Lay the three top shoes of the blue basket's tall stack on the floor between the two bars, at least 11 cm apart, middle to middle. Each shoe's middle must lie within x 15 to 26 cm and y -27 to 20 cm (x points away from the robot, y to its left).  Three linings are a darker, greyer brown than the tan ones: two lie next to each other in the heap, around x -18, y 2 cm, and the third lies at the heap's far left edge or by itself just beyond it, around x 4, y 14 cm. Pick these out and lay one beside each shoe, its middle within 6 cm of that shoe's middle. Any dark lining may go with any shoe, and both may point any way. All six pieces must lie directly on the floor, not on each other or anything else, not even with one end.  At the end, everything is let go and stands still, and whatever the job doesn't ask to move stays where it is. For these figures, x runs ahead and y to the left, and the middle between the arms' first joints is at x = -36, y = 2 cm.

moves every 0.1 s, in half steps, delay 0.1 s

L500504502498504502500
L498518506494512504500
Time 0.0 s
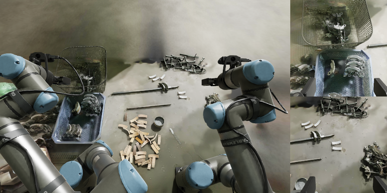C557 R588660370500585552600501500087 L402662371499587549600501501087

L493540514489526509500
L491560521483538513500
L492580526479550517500
L496594528475560518500
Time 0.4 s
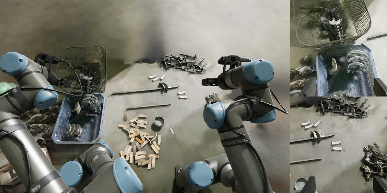C557 R588660370500585552600501500087 L401670373501591542598506483087

L500604528473568520500
L504612528471572520500
L510614525471574518500
L513614521471574516500
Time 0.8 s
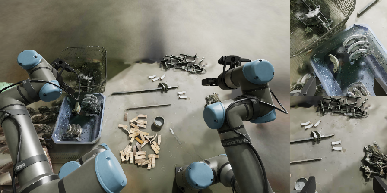C557 R588660370500585552600501500087 L401689378504597524581511443087

L517606517473572514500
L517596513475566512500
L516580507479556509500
L512562505484542507500
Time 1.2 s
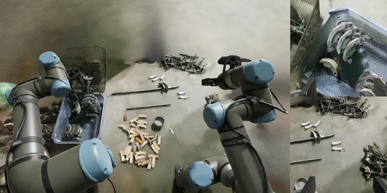C557 R588660370500585552600501500087 L404708381502600506548505412087

L508538503490526503500
L506518500494512502500
L502504500
hold
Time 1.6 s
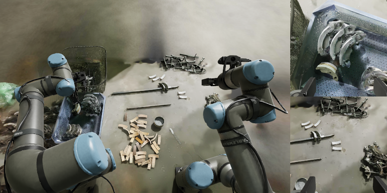C557 R588660370500585552600501500087 L405714382500600500534500406087

hold
hold
hold
L500512498500500500460
L498522496500500500460
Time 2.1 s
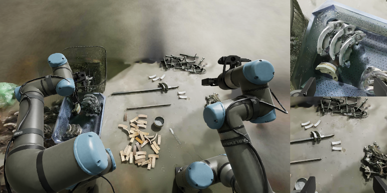C557 R588660370500585552600501500087 L405714382500600500534500406087

L498530496500500500460
L496530498500500500460
L498530500500502500472
L498530498500502500483
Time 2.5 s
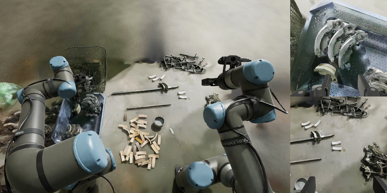C557 R588660370500585552600501500087 L405719381500600500533500406039

L498528498
L498528498
L498530500
L500530500
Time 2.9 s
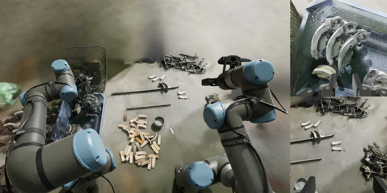C557 R588660370500585552600501500087 L405724381500600500533500405029

L500530500
L500528498
L500526498
L502522500
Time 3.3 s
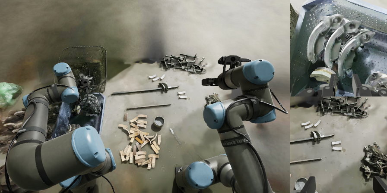C557 R588660370500585552600501500087 L405729381500600500533500405029

L504516502
L506512502
L504506500500500500471
L502502500500500500471
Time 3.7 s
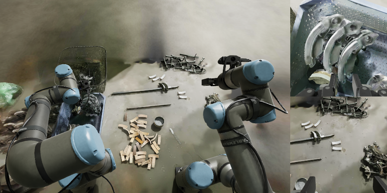C557 R588660370500585552600501500087 L405731381500600500533500405028

L502500498500500500471
L502500498500500500483
L500500498500500500483
L500500500500500500483
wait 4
L500488500
L500476500
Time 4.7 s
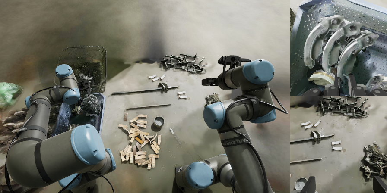C557 R588660370500585552600501500087 L406732381500600500532500405016

L498466502
L498476502
L500476502
L500474500
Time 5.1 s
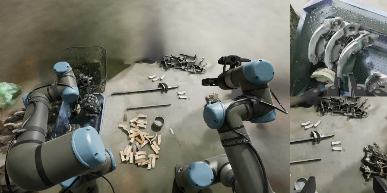C557 R588660370500585552600501500087 L405727381500600499532499405016

L500464500
L500466500
L500470502
L498472502
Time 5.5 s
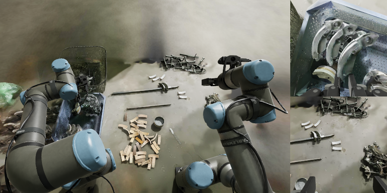C557 R588660370500585552600501500087 L406722381500600499532499405016

L500468500
L500464500
L500464500
L498470500
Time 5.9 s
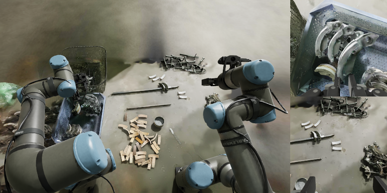C557 R588660370500585552600501500087 L406716382500600499532499405016

L500484500
L500494500
hold
hold
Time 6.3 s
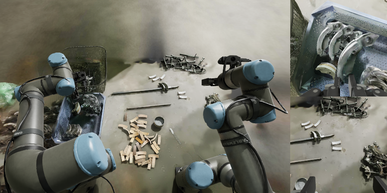C557 R588660370500585552600501500087 L406713382500600500532500405016

L505500510500504500490
L522502536500514500490
L551508576500528500490
L589516612502542500490
L629530641500552500490
L672548654500562500490
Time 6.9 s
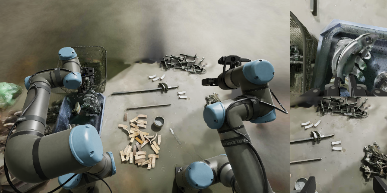C557 R588660370500585552600501500087 L416715396500600500514500401016

L714568655500568500490
L751588639500572500490
L673562584500546500490
L688574563500546500490
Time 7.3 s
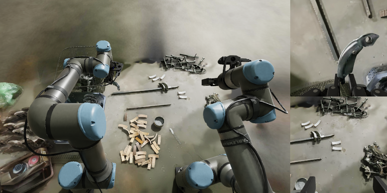C557 R588660370500585552600501500087 L454727422500600500473500404016

L719590547500552500490
L698580539500546500490
L687582515500542500490
L693590497500542500490
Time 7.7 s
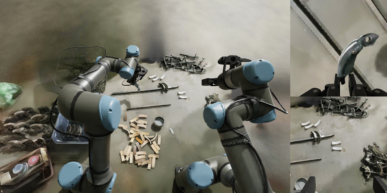C557 R588660370500585552600501500087 L489741430500600500447500415016

L742614484500552500490
L684594474498538500490
L614560478500524500490
L551528489500510500490
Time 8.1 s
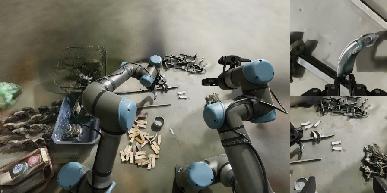C557 R588660370500585552600501500087 L524758428500600500427500431016

L512506497
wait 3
L498510494
L499518488
L499518488
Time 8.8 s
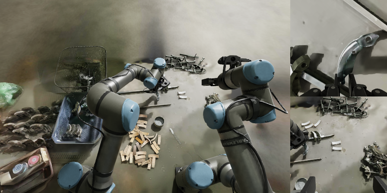C557 R588660370500585552600501500087 L528761426500600500425500433016

L500516494
L500518498
L500520498
L500516498
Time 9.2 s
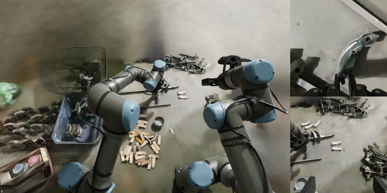C557 R588660370500585552600501500087 L528764425500600500425500433016

L500512498
L500510498500500500515
L500508498500500500515
L500504498500500500515
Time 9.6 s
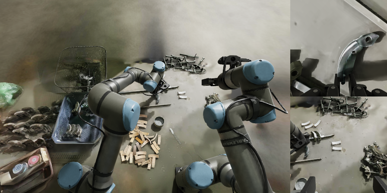C557 R588660370500585552600501500087 L528766425500600500425500433020

L500500498500500500508
L500488498
L500476500
L500464500
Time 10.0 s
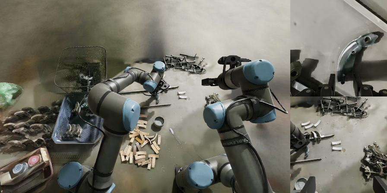C557 R588660370500585552600501500087 L528765425500600500425500433031

L500462500
L500470500
L500482500
L500492502
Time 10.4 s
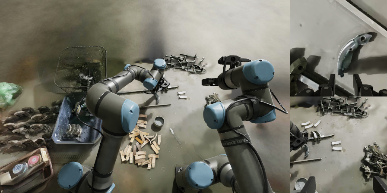C557 R588660370500585552600501500087 L528760425500600500425500433031

L500496500
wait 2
L482488505
L433464514
L360432519498504500500
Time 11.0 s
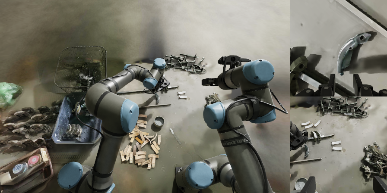C557 R588660370500585552600501500087 L526758425500600500425500433031

L290406516498506500500
L242388499500508500500
L215384469500508500500
L314426469
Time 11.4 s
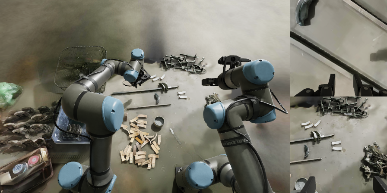C557 R588660370500585552600501500087 L488742427500600499423499436031

L317434448500504498500
L307436421500506498500
L252422379500508500500
L294442372500508500500
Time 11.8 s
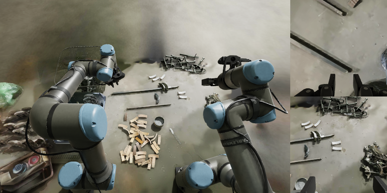C557 R588660370500585552600501500087 L450728415500600499421500439031

L340462377500506500500
L387476398
L436488434500504500500
L474496470
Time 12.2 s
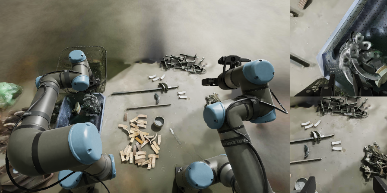C557 R588660370500585552600501500087 L422721395500600499419500442031

L495500492
hold
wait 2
L507502490
L513504481
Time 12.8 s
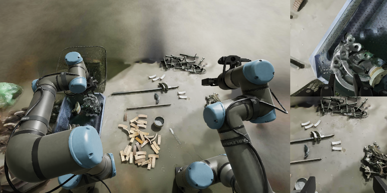C557 R588660370500585552600501500087 L420721392500600499418500443031

L511504483
L511502483
L513502481
L518506475
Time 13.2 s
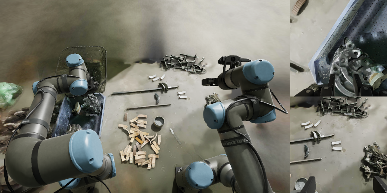C557 R588660370500585552600501500087 L422721389500600499418500443031

L518508477
L515514479
L515516479502502500500
L511522485
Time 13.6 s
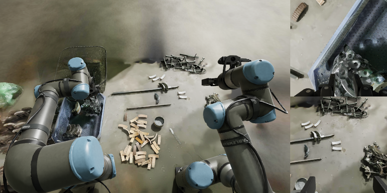C557 R588660370500585552600501500087 L425723385500600499418500443031

L509526491
L504530496
L502532498
L500526500
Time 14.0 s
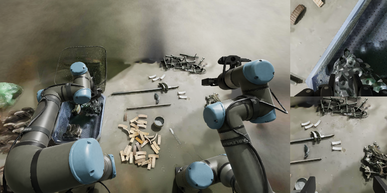C557 R588660370500585552600501500087 L426728383500600500418500443031

L500522502
L500516504
L498512504
L498506502500500500468
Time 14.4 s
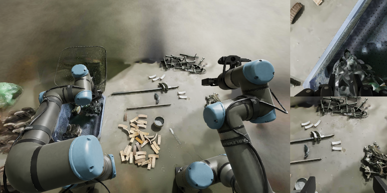C557 R588660370500585552600501500087 L426731383500600500418500443031

L500502500500500500468
L500500500500500500470
L500500502500500500482
L500500502500500500482
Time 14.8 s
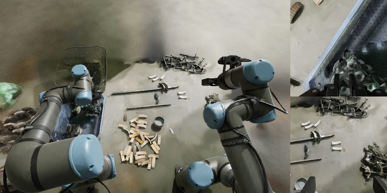C557 R588660370500585552600501500087 L426732383500600500418500443018

L500500502500500500482
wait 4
L500488500
L500476500
L500466502
L500474502
L500474502
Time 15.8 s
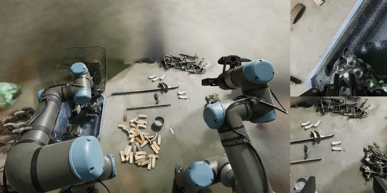C557 R588660370500585552600501500087 L426728384500600500418500443018

L500472500
L500466500
L500466500
L500466500
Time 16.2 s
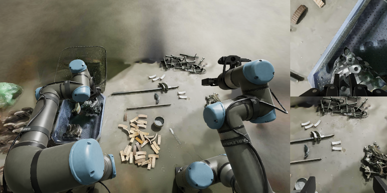C557 R588660370500585552600501500087 L426723384500600500418500443018

L500464500
L500476500
L500488500
hold
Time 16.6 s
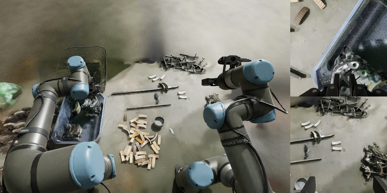C557 R588660370500585552600501500087 L426718384500600500418500443018

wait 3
L511504511500508500490
L545522541500528500490
L597546579500558500490
L651578602500582500490
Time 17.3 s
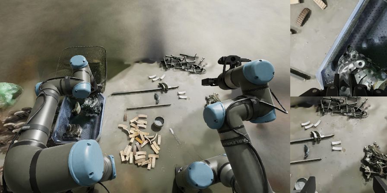C557 R588660370500585552600501500087 L431720388500600500412500452018

L701606606500600500490
L737630590500606502490
L754644561500606502490
L741642526500596500490
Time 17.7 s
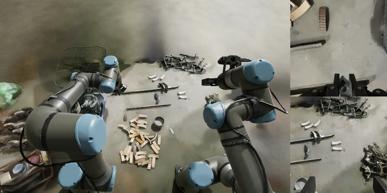C557 R588660370500585552600501500087 L467739405500600500401500512018

L700624501498578500490
L633584493500550500490
L561540494500522500490
L514510499
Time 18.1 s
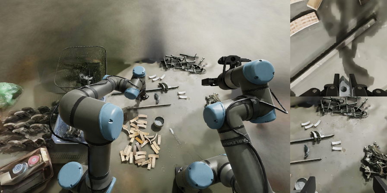C557 R588660370500585552600501500087 L500759407500600500415500553018

hold
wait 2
L498512500
L498520498
L498528498
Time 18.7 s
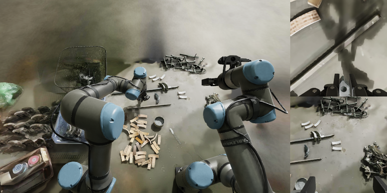C557 R588660370500585552600501500087 L501761407500600500416500554018

L500528498
L500524498
L500518498
L500512498500500500519
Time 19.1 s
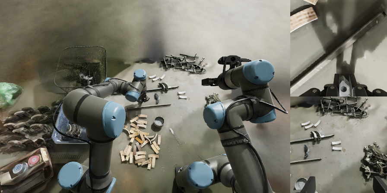C557 R588660370500585552600501500087 L501765406500600500416500554018

L500508500500500500519
L500504498500500500519
L500500498500500502512
L500488498
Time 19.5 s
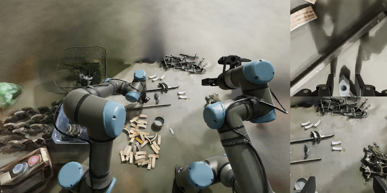C557 R588660370500585552600501500087 L501766406500600500416500554037

L500476498
L500466500
L500466500
L500468500
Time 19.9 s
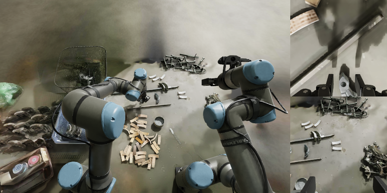C557 R588660370500585552600501500087 L501762406499600500416499554037

L500470500
L502472500
L502482500
L500492500
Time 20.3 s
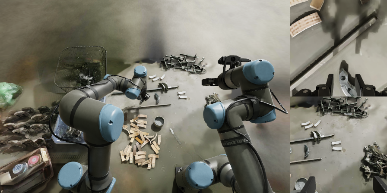C557 R588660370500585552600501500087 L501757406499600500416499554037

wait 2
L496498502500498500500
L486492505500490500500
L467484508498478500500
L447476512498466500500
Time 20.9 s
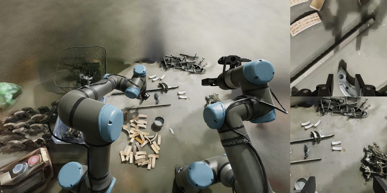C557 R588660370500585552600501500087 L499755407500600500414500551037

L431470515498456500500
L417464516500446500500
L403458514500436500500
L391454511500430500500
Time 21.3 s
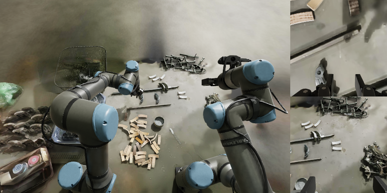C557 R588660370500585552600501500087 L487750410500600499403500524037

L383450508500424500500
L379448504500420500500
L374448498500416502500
L372448491500414500500
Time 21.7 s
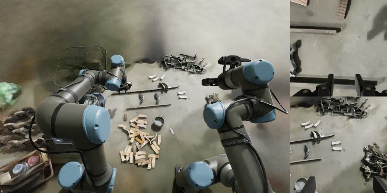C557 R588660370500585552600501500087 L466741411500600499403500477037

L373450485500412500500
L377452480500412500500
L382454472498414500500
L388456468500416500500
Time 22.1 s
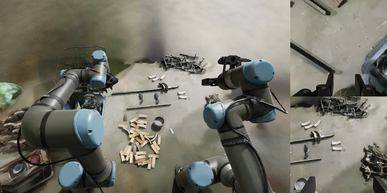C557 R588660370500585552600501500087 L443731409500600499430500429037

L394458465500420500500
L406464464500426500500
L414468462500432500500
L428474465500440500500
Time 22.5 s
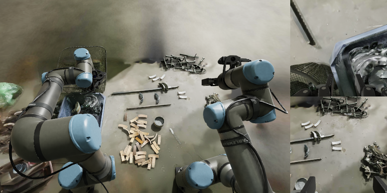C557 R588660370500585552600501500087 L424724403501600500472500404037

L440476468500448502500
L452482473500458500500
L465486478500468500500
L479494487500480500500
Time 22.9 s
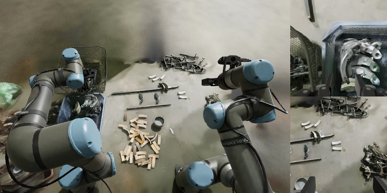C557 R588660370500585552600501500087 L413720397500600500503500400037

L492498493500490500500
L498502498
L500500498
hold
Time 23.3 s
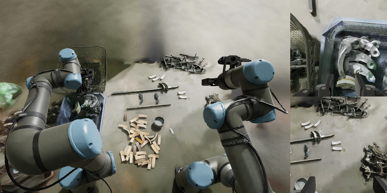C557 R588660370500585552600501500087 L412719396500600500510500400037

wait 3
L508510501
L514520499
L514518501
L512518501
L512520503
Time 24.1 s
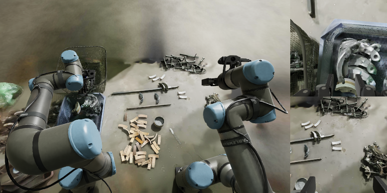C557 R588660370500585552600501500087 L413721396500600500510500401037

L512530501
L510532501
L506532500
L502530500
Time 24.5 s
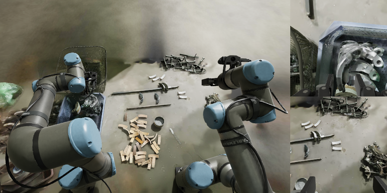C557 R588660370500585552600501500087 L415726396500600500510500401037

L500528500
L500524500
L500518502
L500512502
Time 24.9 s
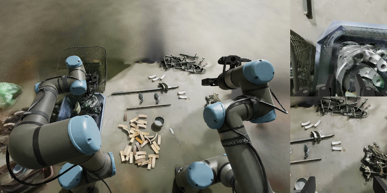C557 R588660370500585552600501500087 L415731396500600500510500401037

L500506502500498500463
L500504500500498500463
L500502500500500500464
L500502500500500500477
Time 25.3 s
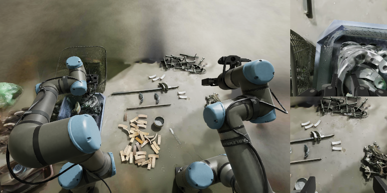C557 R588660370500585552600501500087 L415732396500600500511500401023

L500502500498500500477
L500502500498500500477
hold
hold
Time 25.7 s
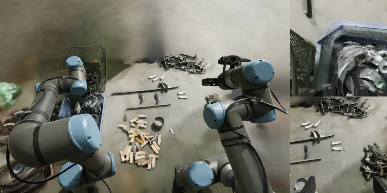C557 R588660370500585552600501500087 L415732396501600500511500401023

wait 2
L502490500
L500478500
L500466502
L500474504
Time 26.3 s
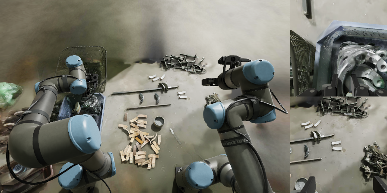C557 R588660370500585552600501500087 L415730396501600499511499401023

L500474502
L500472502
L500464502
L500464502
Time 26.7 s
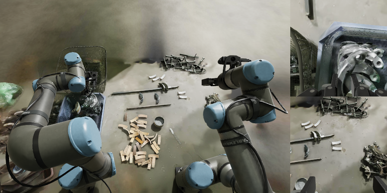C557 R588660370500585552600501500087 L415725396501600499511499401023

L500464502
L500470502
L500482502
L500494500
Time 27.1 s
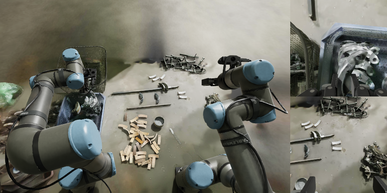C557 R588660370500585552600501500087 L415719396501600499511499401023

hold
hold
L508502507502506500490
L527512520502520500490
L558530536500542500490
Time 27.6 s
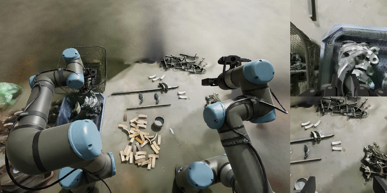C557 R588660370500585552600501500087 L416719397500600500508500400023

L591548550500562500490
L618560558500576500490
L640570558500586500490
L653578552500590500490
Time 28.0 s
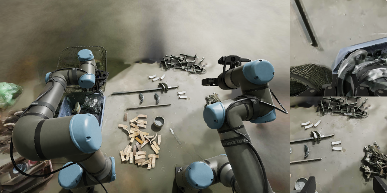C557 R588660370500585552600501500087 L433728405500600500470500405023

L658582541500590500490
L652580528502584500490
L637570515500574500490
L612556507500558500490
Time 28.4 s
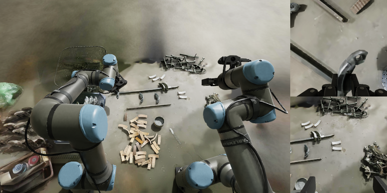C557 R588660370500585552600501500087 L460743412500600500424500435023

L572536503500538500490
L532518502502516500490
L508504501
hold
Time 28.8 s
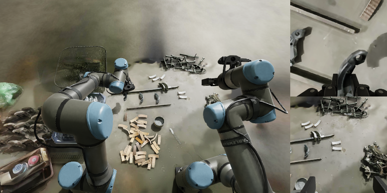C557 R588660370500585552600501500087 L472749413500600500412500453023

hold
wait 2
L500510500
L500522500
L500530500
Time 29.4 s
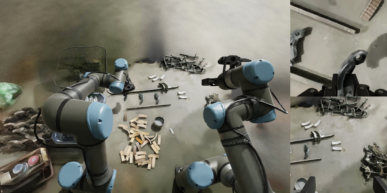C557 R588660370500585552600501500087 L472749412500600500412500452023

L500532500
L500530500
L500532498
L500532498
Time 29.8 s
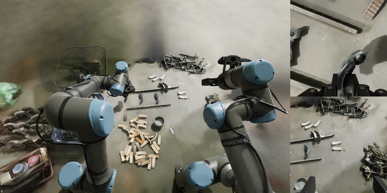C557 R588660370500585552600501500087 L472755412500600500412500452023

L500532498
L500530500
L500528500
L500522500
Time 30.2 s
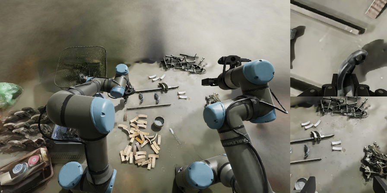C557 R588660370500585552600501500087 L472760412500600500412500452023

L500520500
L500520500
L500520500
L500518500
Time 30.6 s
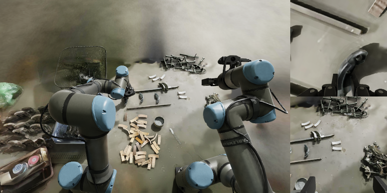C557 R588660370500585552600501500087 L472764412500600500412500452023

L500514500
L500510500498500500514
L500506500498500500508
L500502500500500500508
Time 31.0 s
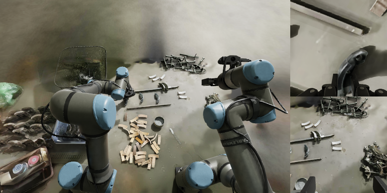C557 R588660370500585552600501500087 L472766412500600500412500452026

L500500500
L498486500
L500474500
L500464500
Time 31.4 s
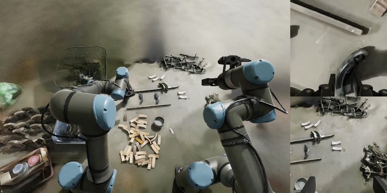C557 R588660370500585552600501500087 L472765412500600500412500452031

L500468502
L500480502
L500492502
hold
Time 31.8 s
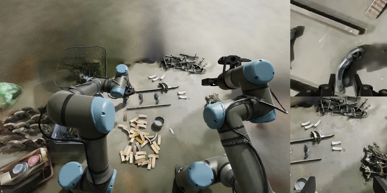C557 R588660370500585552600501500087 L472760412500600500412500452031

hold
L503498486500508500500
L509496451500526500500
L517496401498548500500
L521498365500564500500
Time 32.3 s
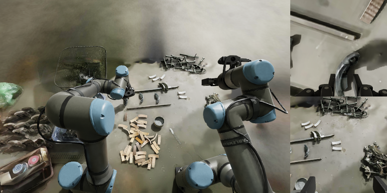C557 R588660370500585552600501500087 L473760407500600500408500461031

L520502353500570500500
L515506367500562500500
L508506408500542500500
L503504456500520500500
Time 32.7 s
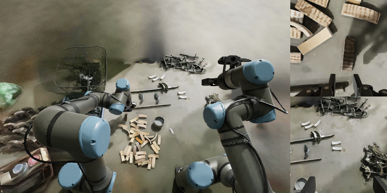C557 R588660370500585552600501500087 L476760383499600500400499499031

L501500488500506498500
hold
hold
hold
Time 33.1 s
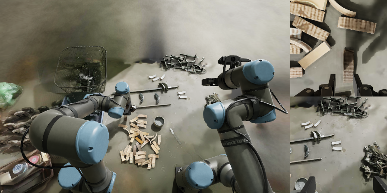C557 R588660370500585552600501500087 L477760379500600500400500505031

hold
L493506489
L487508481
L489506483
L493510491
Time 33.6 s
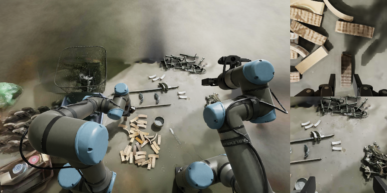C557 R588660370500585552600501500087 L475761377500600500400500505031

L496518496
L496520496
L498518496
L500516500
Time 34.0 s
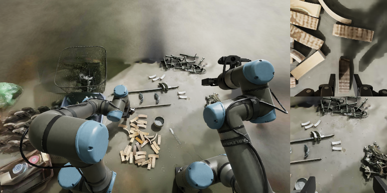C557 R588660370500585552600501500087 L474764376500600500400500505031

L500514500
L500510500
L500504500500502500469
L500502500500502500469
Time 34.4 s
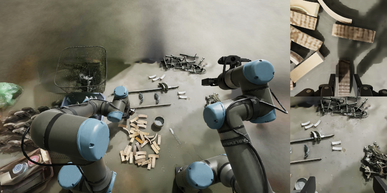C557 R588660370500585552600501500087 L474765376500600500400500505031

L500500500500500500470
L500496500500500500481
L500498500500500500481
L500496500500500500481
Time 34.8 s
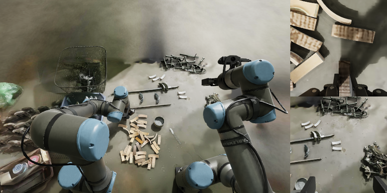C557 R588660370500585552600501500087 L474765376500600500400500506019

hold
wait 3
L500488502
L500476502
L500476502
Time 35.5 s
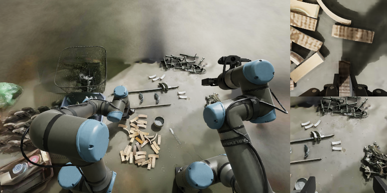C557 R588660370500585552600501500087 L474764376500600500400500506019

L502476502
L500476502
L500468502
L500480500
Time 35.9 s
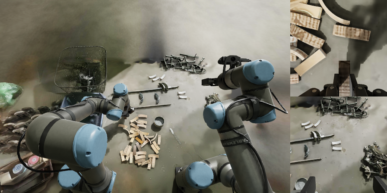C557 R588660370500585552600501500087 L474759376500600500400500505019

L500490500
hold
hold
L489498541500494500490
L459498630500480500490
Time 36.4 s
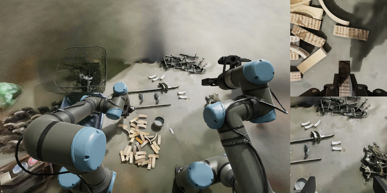C557 R588660370500585552600501500087 L474757377500600500400500505019

L422502709500466500490
L417508691500468500490
L451508601500482500490
L486506525
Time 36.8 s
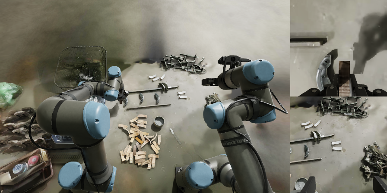C557 R588660370500585552600501500087 L463757407500600500401500488019

hold
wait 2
L500510498
L500518498
L500524496
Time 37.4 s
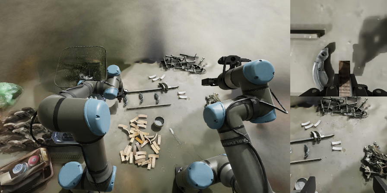C557 R588660370500585552600501500087 L462758408500600500401500487019

L500526498
L500526498
L500524500
L500520498
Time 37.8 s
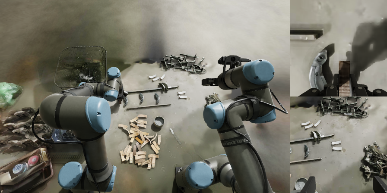C557 R588660370500585552600501500087 L462763408500600500401500487019

L500516498
L500510498498500502514
L500506500498500502506
L500500500500500500506
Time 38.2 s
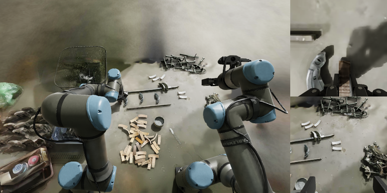C557 R588660370500585552600501500087 L462765408500600500401500487022

L500498500
L500486500
L500474500
L500464502
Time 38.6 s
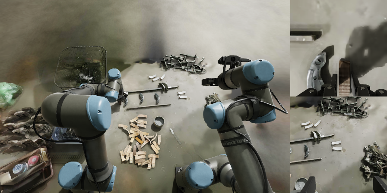C557 R588660370500585552600501500087 L462764408500600500401500487025

L500464502
L500466502
L500466500
L500466500
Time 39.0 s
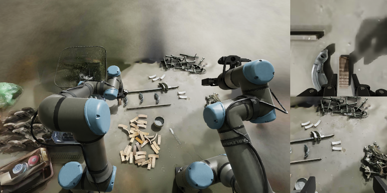C557 R588660370500585552600501500087 L462758408500600500401500487025

L500464502
L500464502
L500464502
L500466500
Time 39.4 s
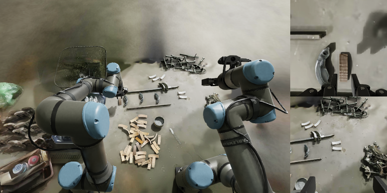C557 R588660370500585552600501500087 L462752408500600500401500487025

L500466500
L500468500
L500478502
L500490502
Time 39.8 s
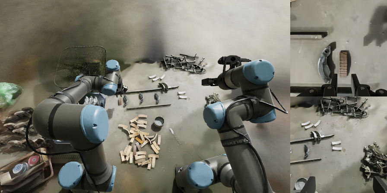C557 R588660370500585552600501500087 L462747408500600500401500487025

hold
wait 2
L515506481494502500500
L553522425480508497500
L598538346460514491500
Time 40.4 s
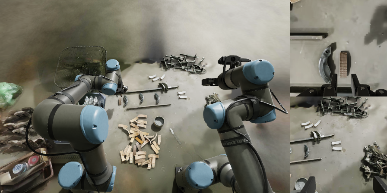C557 R588660370500585552600501500087 L463747406500600498401500488025

L626546270443516490500
L627538224432516493500
L577520313454510497500
L561508312456510499500
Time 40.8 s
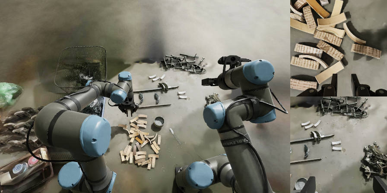C557 R588660370500585552600501500087 L484754367503593464400503497025

L547498307454510503500
L550492269445512506500
L524488351464506506500
L509494430484502503500
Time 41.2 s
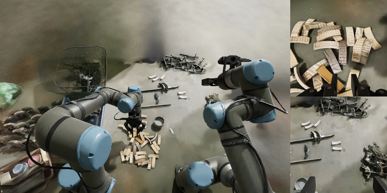C557 R588660370500585552600501500087 L492753332499579439400501503025

L503498482
hold
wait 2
L499502488
L496506476
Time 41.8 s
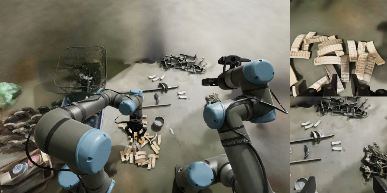C557 R588660370500585552600501500087 L493753327498576435400500503025

L495506478
L495506478500502500500
L497506478
L496510470500504500500
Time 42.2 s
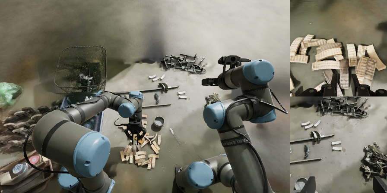C557 R588660370500585552600501500087 L492754323498576435400500504025

L496510470
L496514470500504500500
L496516472
L497522478500504500500
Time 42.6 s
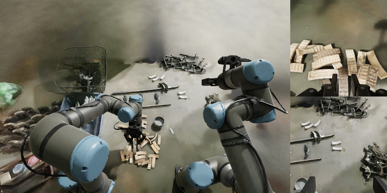C557 R588660370500585552600501500087 L492756317496576436400500506025

L497524480
L499528488
L499532492
L498528498
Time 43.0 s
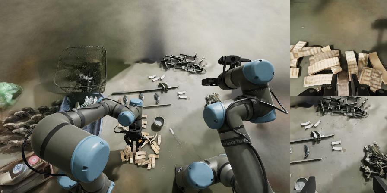C557 R588660370500585552600501500087 L491760315495577436400500507025

L498522498
L498514498
L500510498
L500504498500502500475
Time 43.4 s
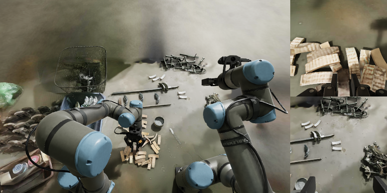C557 R588660370500585552600501500087 L491764314495576436400500507025

L500502500500502500475
L500502500500502500476
L498502500500500500481
L498502500500500500481
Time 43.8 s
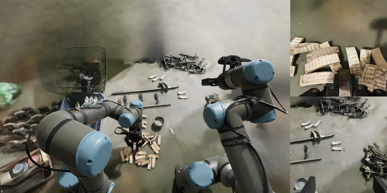C557 R588660370500585552600501500087 L491764314495576436400500508019

L498502500500500500481
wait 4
L500496502
L500490506
L501478508
L499472510
L500468506
L500468504
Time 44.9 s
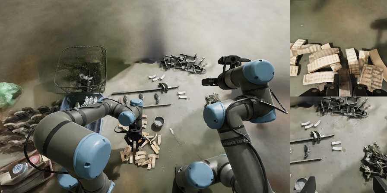C557 R588660370500585552600501500087 L491760315495576436400500508019

L500468500
L500468500
L500476500
L500488502
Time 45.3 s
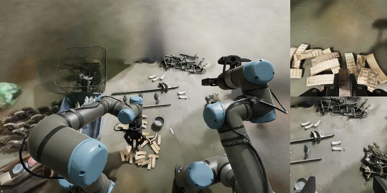C557 R588660370500585552600501500087 L491755316495576436400500508019

hold
hold
hold
L503498510
L510494535500498500490
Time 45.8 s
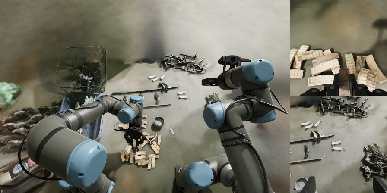C557 R588660370500585552600501500087 L491754316495576436400500508019

L519490575500496500490
L524488614500492500490
L528488648500490500490
L525490670500488500490
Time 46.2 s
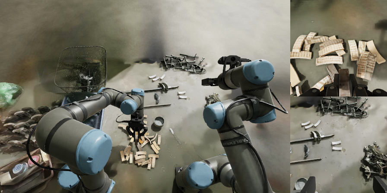C557 R588660370500585552600501500087 L495752331497577436400500505019

L521494690500488500490
L513500697500488500490
L503508701498488500490
L493516694498488500490
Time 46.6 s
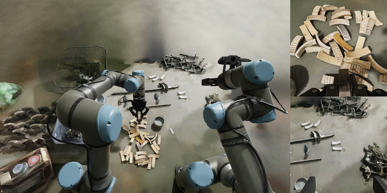C557 R588660370500585552600501500087 L498751365502577436400500497019

L484522681498488500490
L477524663500488500490
L473526640500490502490
L474526615500492502490
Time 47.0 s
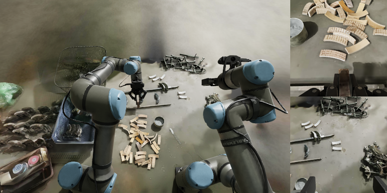C557 R588660370500585552600501500087 L496754398507577436401500490019

L478522585500494500490
L485514549
L493508520
L500504504
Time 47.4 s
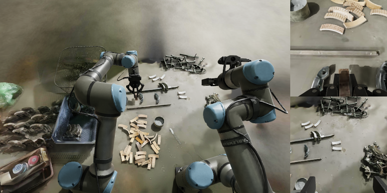C557 R588660370500585552600501500087 L492757412509577437401500486019

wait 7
L500510498
L500518498
L500518498
L500516498
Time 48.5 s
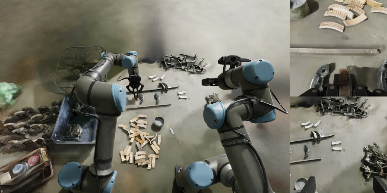C557 R588660370500585552600501500087 L492759412509577436401500486019

L500516498
L500518498
L500516500
L500514500
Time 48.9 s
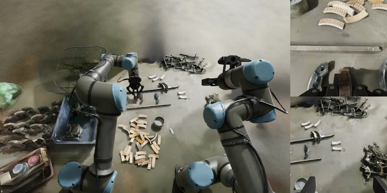C557 R588660370500585552600501500087 L492762412509577436401500486019

L500510498500500500514
L500506498500500500506
L500502498500500500506
L500498500
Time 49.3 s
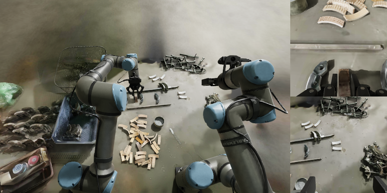C557 R588660370500585552600501500087 L492764412509577436401500486025

L500486500
L500474500
L500464500
L500464502
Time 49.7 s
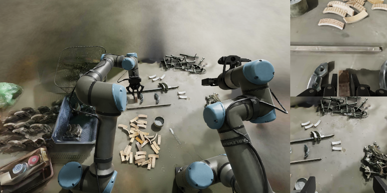C557 R588660370500585552600501500087 L492761412509576436401500486025

L500476502
L500488502
hold
hold
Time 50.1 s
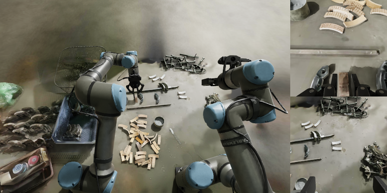C557 R588660370500585552600501500087 L492758412509577436401500486025

hold
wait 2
L500498494500498500500
L503494478
L507490454500494502500
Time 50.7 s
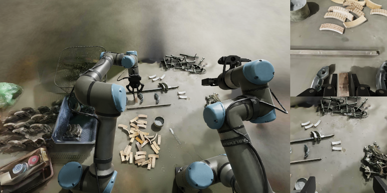C557 R588660370500585552600501500087 L492757411509577436401500486025

L509484428500490502500
L512482405500488500500
L512482383500486500500
L511484364500486500500
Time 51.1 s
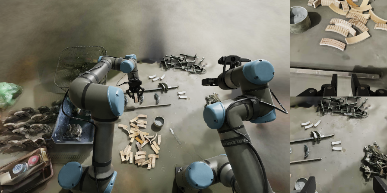C557 R588660370500585552600501500087 L493755398513577437402500480025

L508488346500484500500
L507492338500484500500
L505500332500484500500
L501504334500484500500
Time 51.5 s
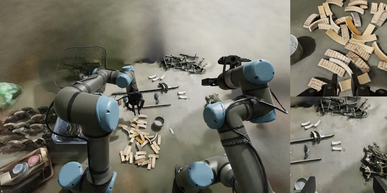C557 R588660370500585552600501500087 L495753370519577439404500470025

L499510340500486500500
L496512353500488500500
L496514375500490500500
L496512404500492500500
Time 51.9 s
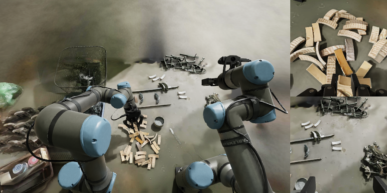C557 R588660370500585552600501500087 L494755341524577441407500462025

L498508442
L500504474
L500500494
hold
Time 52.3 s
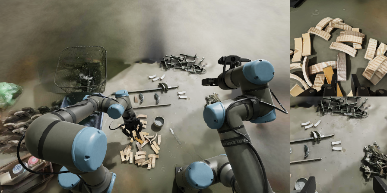C557 R588660370500585552600501500087 L494756331525577441408500460025

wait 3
L505502488
L509504479
L514504471
L514502473
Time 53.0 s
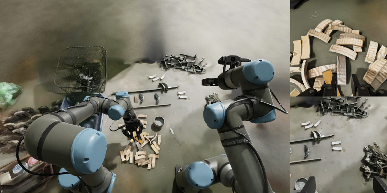C557 R588660370500585552600501500087 L495756329525577441408500460025

L514502473
L514502475
L514504473
L514506475
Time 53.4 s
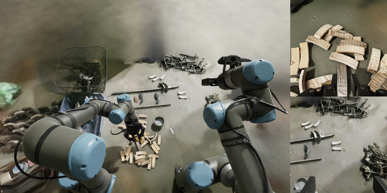C557 R588660370500585552600501500087 L497757324525577441408500460025

L512508473
L512510475500498500500
L512514477
L511518481
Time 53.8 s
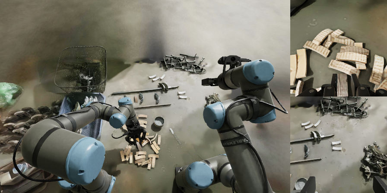C557 R588660370500585552600501500087 L500758319526577441409500459025

L507524486
L505528492
L502526498
L500520500
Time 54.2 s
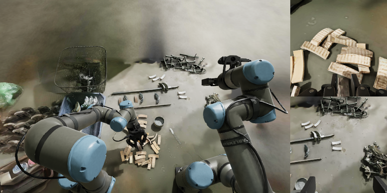C557 R588660370500585552600501500087 L501762317526577441409500459025

L500514500
L500510500
L500506500500500500475
L500502498500500500475
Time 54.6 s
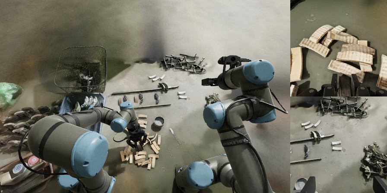C557 R588660370500585552600501500087 L501765317526577441409500459024

L500500500500500500476
L500500500500500500481
L500500500500500500481
L500500500500500500481
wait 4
L498494504
L498488506
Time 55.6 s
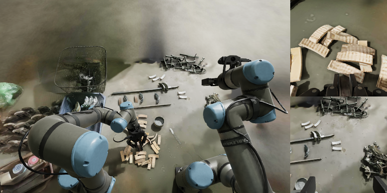C557 R588660370500585552600501500087 L501765317526577441409500459019

L497478510
L497474510
L497468508
L498468504
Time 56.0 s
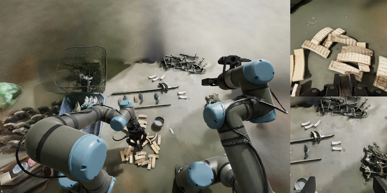C557 R588660370500585552600501500087 L501761318526577441409499459019

L500466502
L500468502
L500476502
L500488502
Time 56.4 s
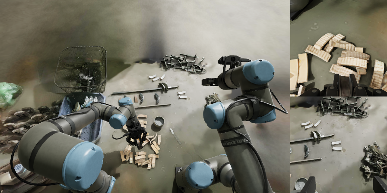C557 R588660370500585552600501500087 L500755318526577441409500459019

hold
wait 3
L502500506
L507496522
L513490549500504500490
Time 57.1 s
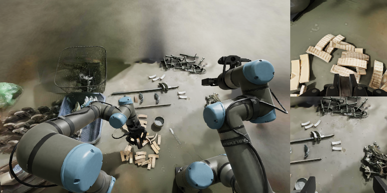C557 R588660370500585552600501500087 L501754319526577441409500459019

L519484573
L524482596500508500490
L529482612500508500490
L531484628500510500490
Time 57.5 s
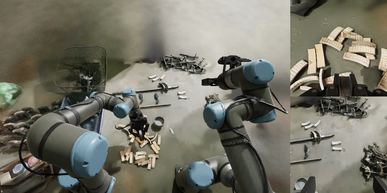C557 R588660370500585552600501500087 L504751333524577441408500462019

L535486637500510500490
L539490643500512500490
L538494647500512500490
L538500645500512500490
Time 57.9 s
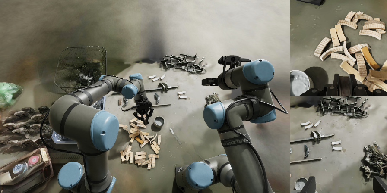C557 R588660370500585552600501500087 L511748358520577440405500468019

L537504641500512500490
L535510633500512500490
L532516622498512500490
L527520610498512500490
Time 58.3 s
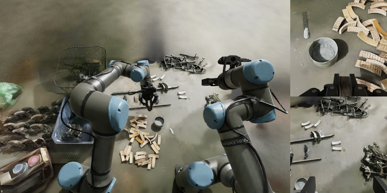C557 R588660370500585552600501500087 L517749384516577438403500475019

L524524598498512500490
L520524584500510500490
L517524569500508500490
L514520553500506500490
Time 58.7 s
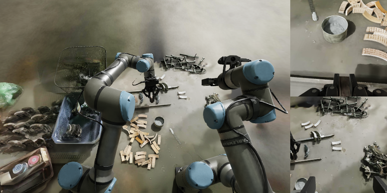C557 R588660370500585552600501500087 L521753401512577437402500482019

L510516537
L507512520
L501506508
L500504502
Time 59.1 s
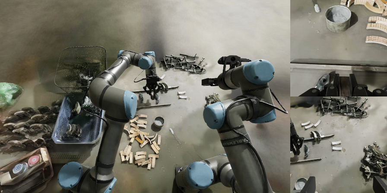C557 R588660370500585552600501500087 L523755408510577437401500484019

hold
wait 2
L500514498
L500524498
L500530498
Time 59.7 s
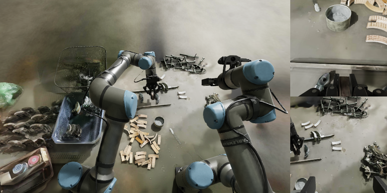C557 R588660370500585552600501500087 L523756408510577437401500484019

L500530498
L500530498
L500532498
L500524500
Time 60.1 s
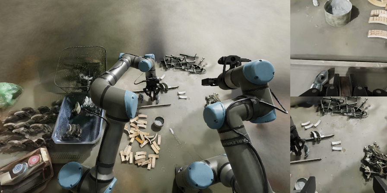C557 R588660370500585552600501500087 L523761408510577437401500484019

L500518498
L500510498500502500514
L500506498500502500508
L500502500500502500508
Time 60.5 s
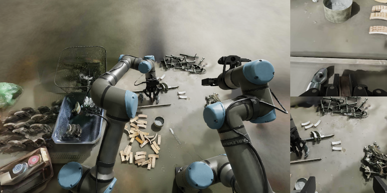C557 R588660370500585552600501500087 L523764408510577437401500485022

L502498500
L502486500
L502476498
L502466498
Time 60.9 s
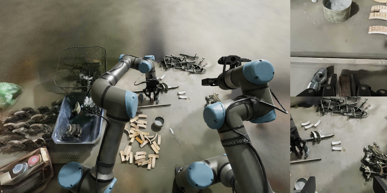C557 R588660370500585552600501500087 L523763408510577436401500485027

L502464500
L502464500
L502466500500500500540
L500464500500500500540
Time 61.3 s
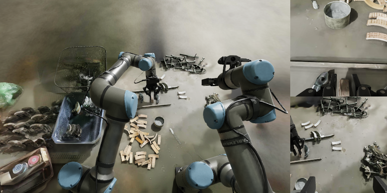C557 R588660370500585552600501500087 L523758408510577436401500485027

L502464500500500500540
L502462500500500500540
L502464500500500500536
L502462500500500500524
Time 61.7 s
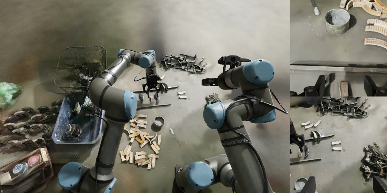C557 R588660370500585552600501500087 L523752408509576436401500485069

L500464500500500500512
L502468500
L500482500
L502492500
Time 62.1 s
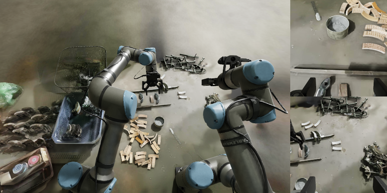C557 R588660370500585552600501500087 L523746408509576436401500485087

hold
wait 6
L494490504506500500500
L475468514520502501500
L450436527540504505500
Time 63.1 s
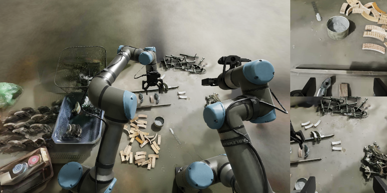C557 R588660370500585552600501500087 L522745408509578438401500485087

L427406537556504508500
L413386538568502509500
L406376534570500509500
L408380524565498510500
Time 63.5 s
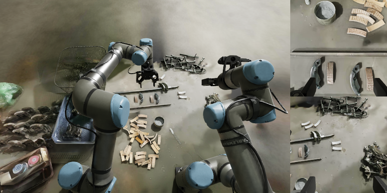C557 R588660370500585552600501500087 L510728414505595469401501488087

L423398515553496510500
L448432505536496506500
L476470502516498503500
L492494499
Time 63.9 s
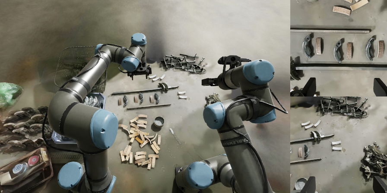C557 R588660370500585552600501500087 L498711417500600499401500486087

hold
hold
hold
hold
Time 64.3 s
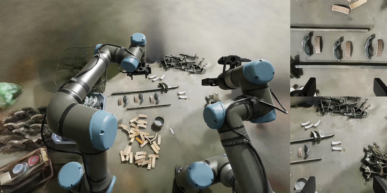C557 R588660370500585552600501500087 L497710417500600500401500486087

hold
hold
hold
hold
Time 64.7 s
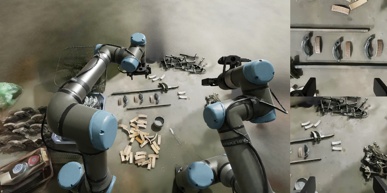C557 R588660370500585552600501500087 L497710417500600500401500486087

hold
hold
hold
hold
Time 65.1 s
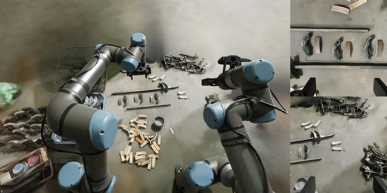C557 R588660370500585552600501500087 L497710417500600500401500486087

done
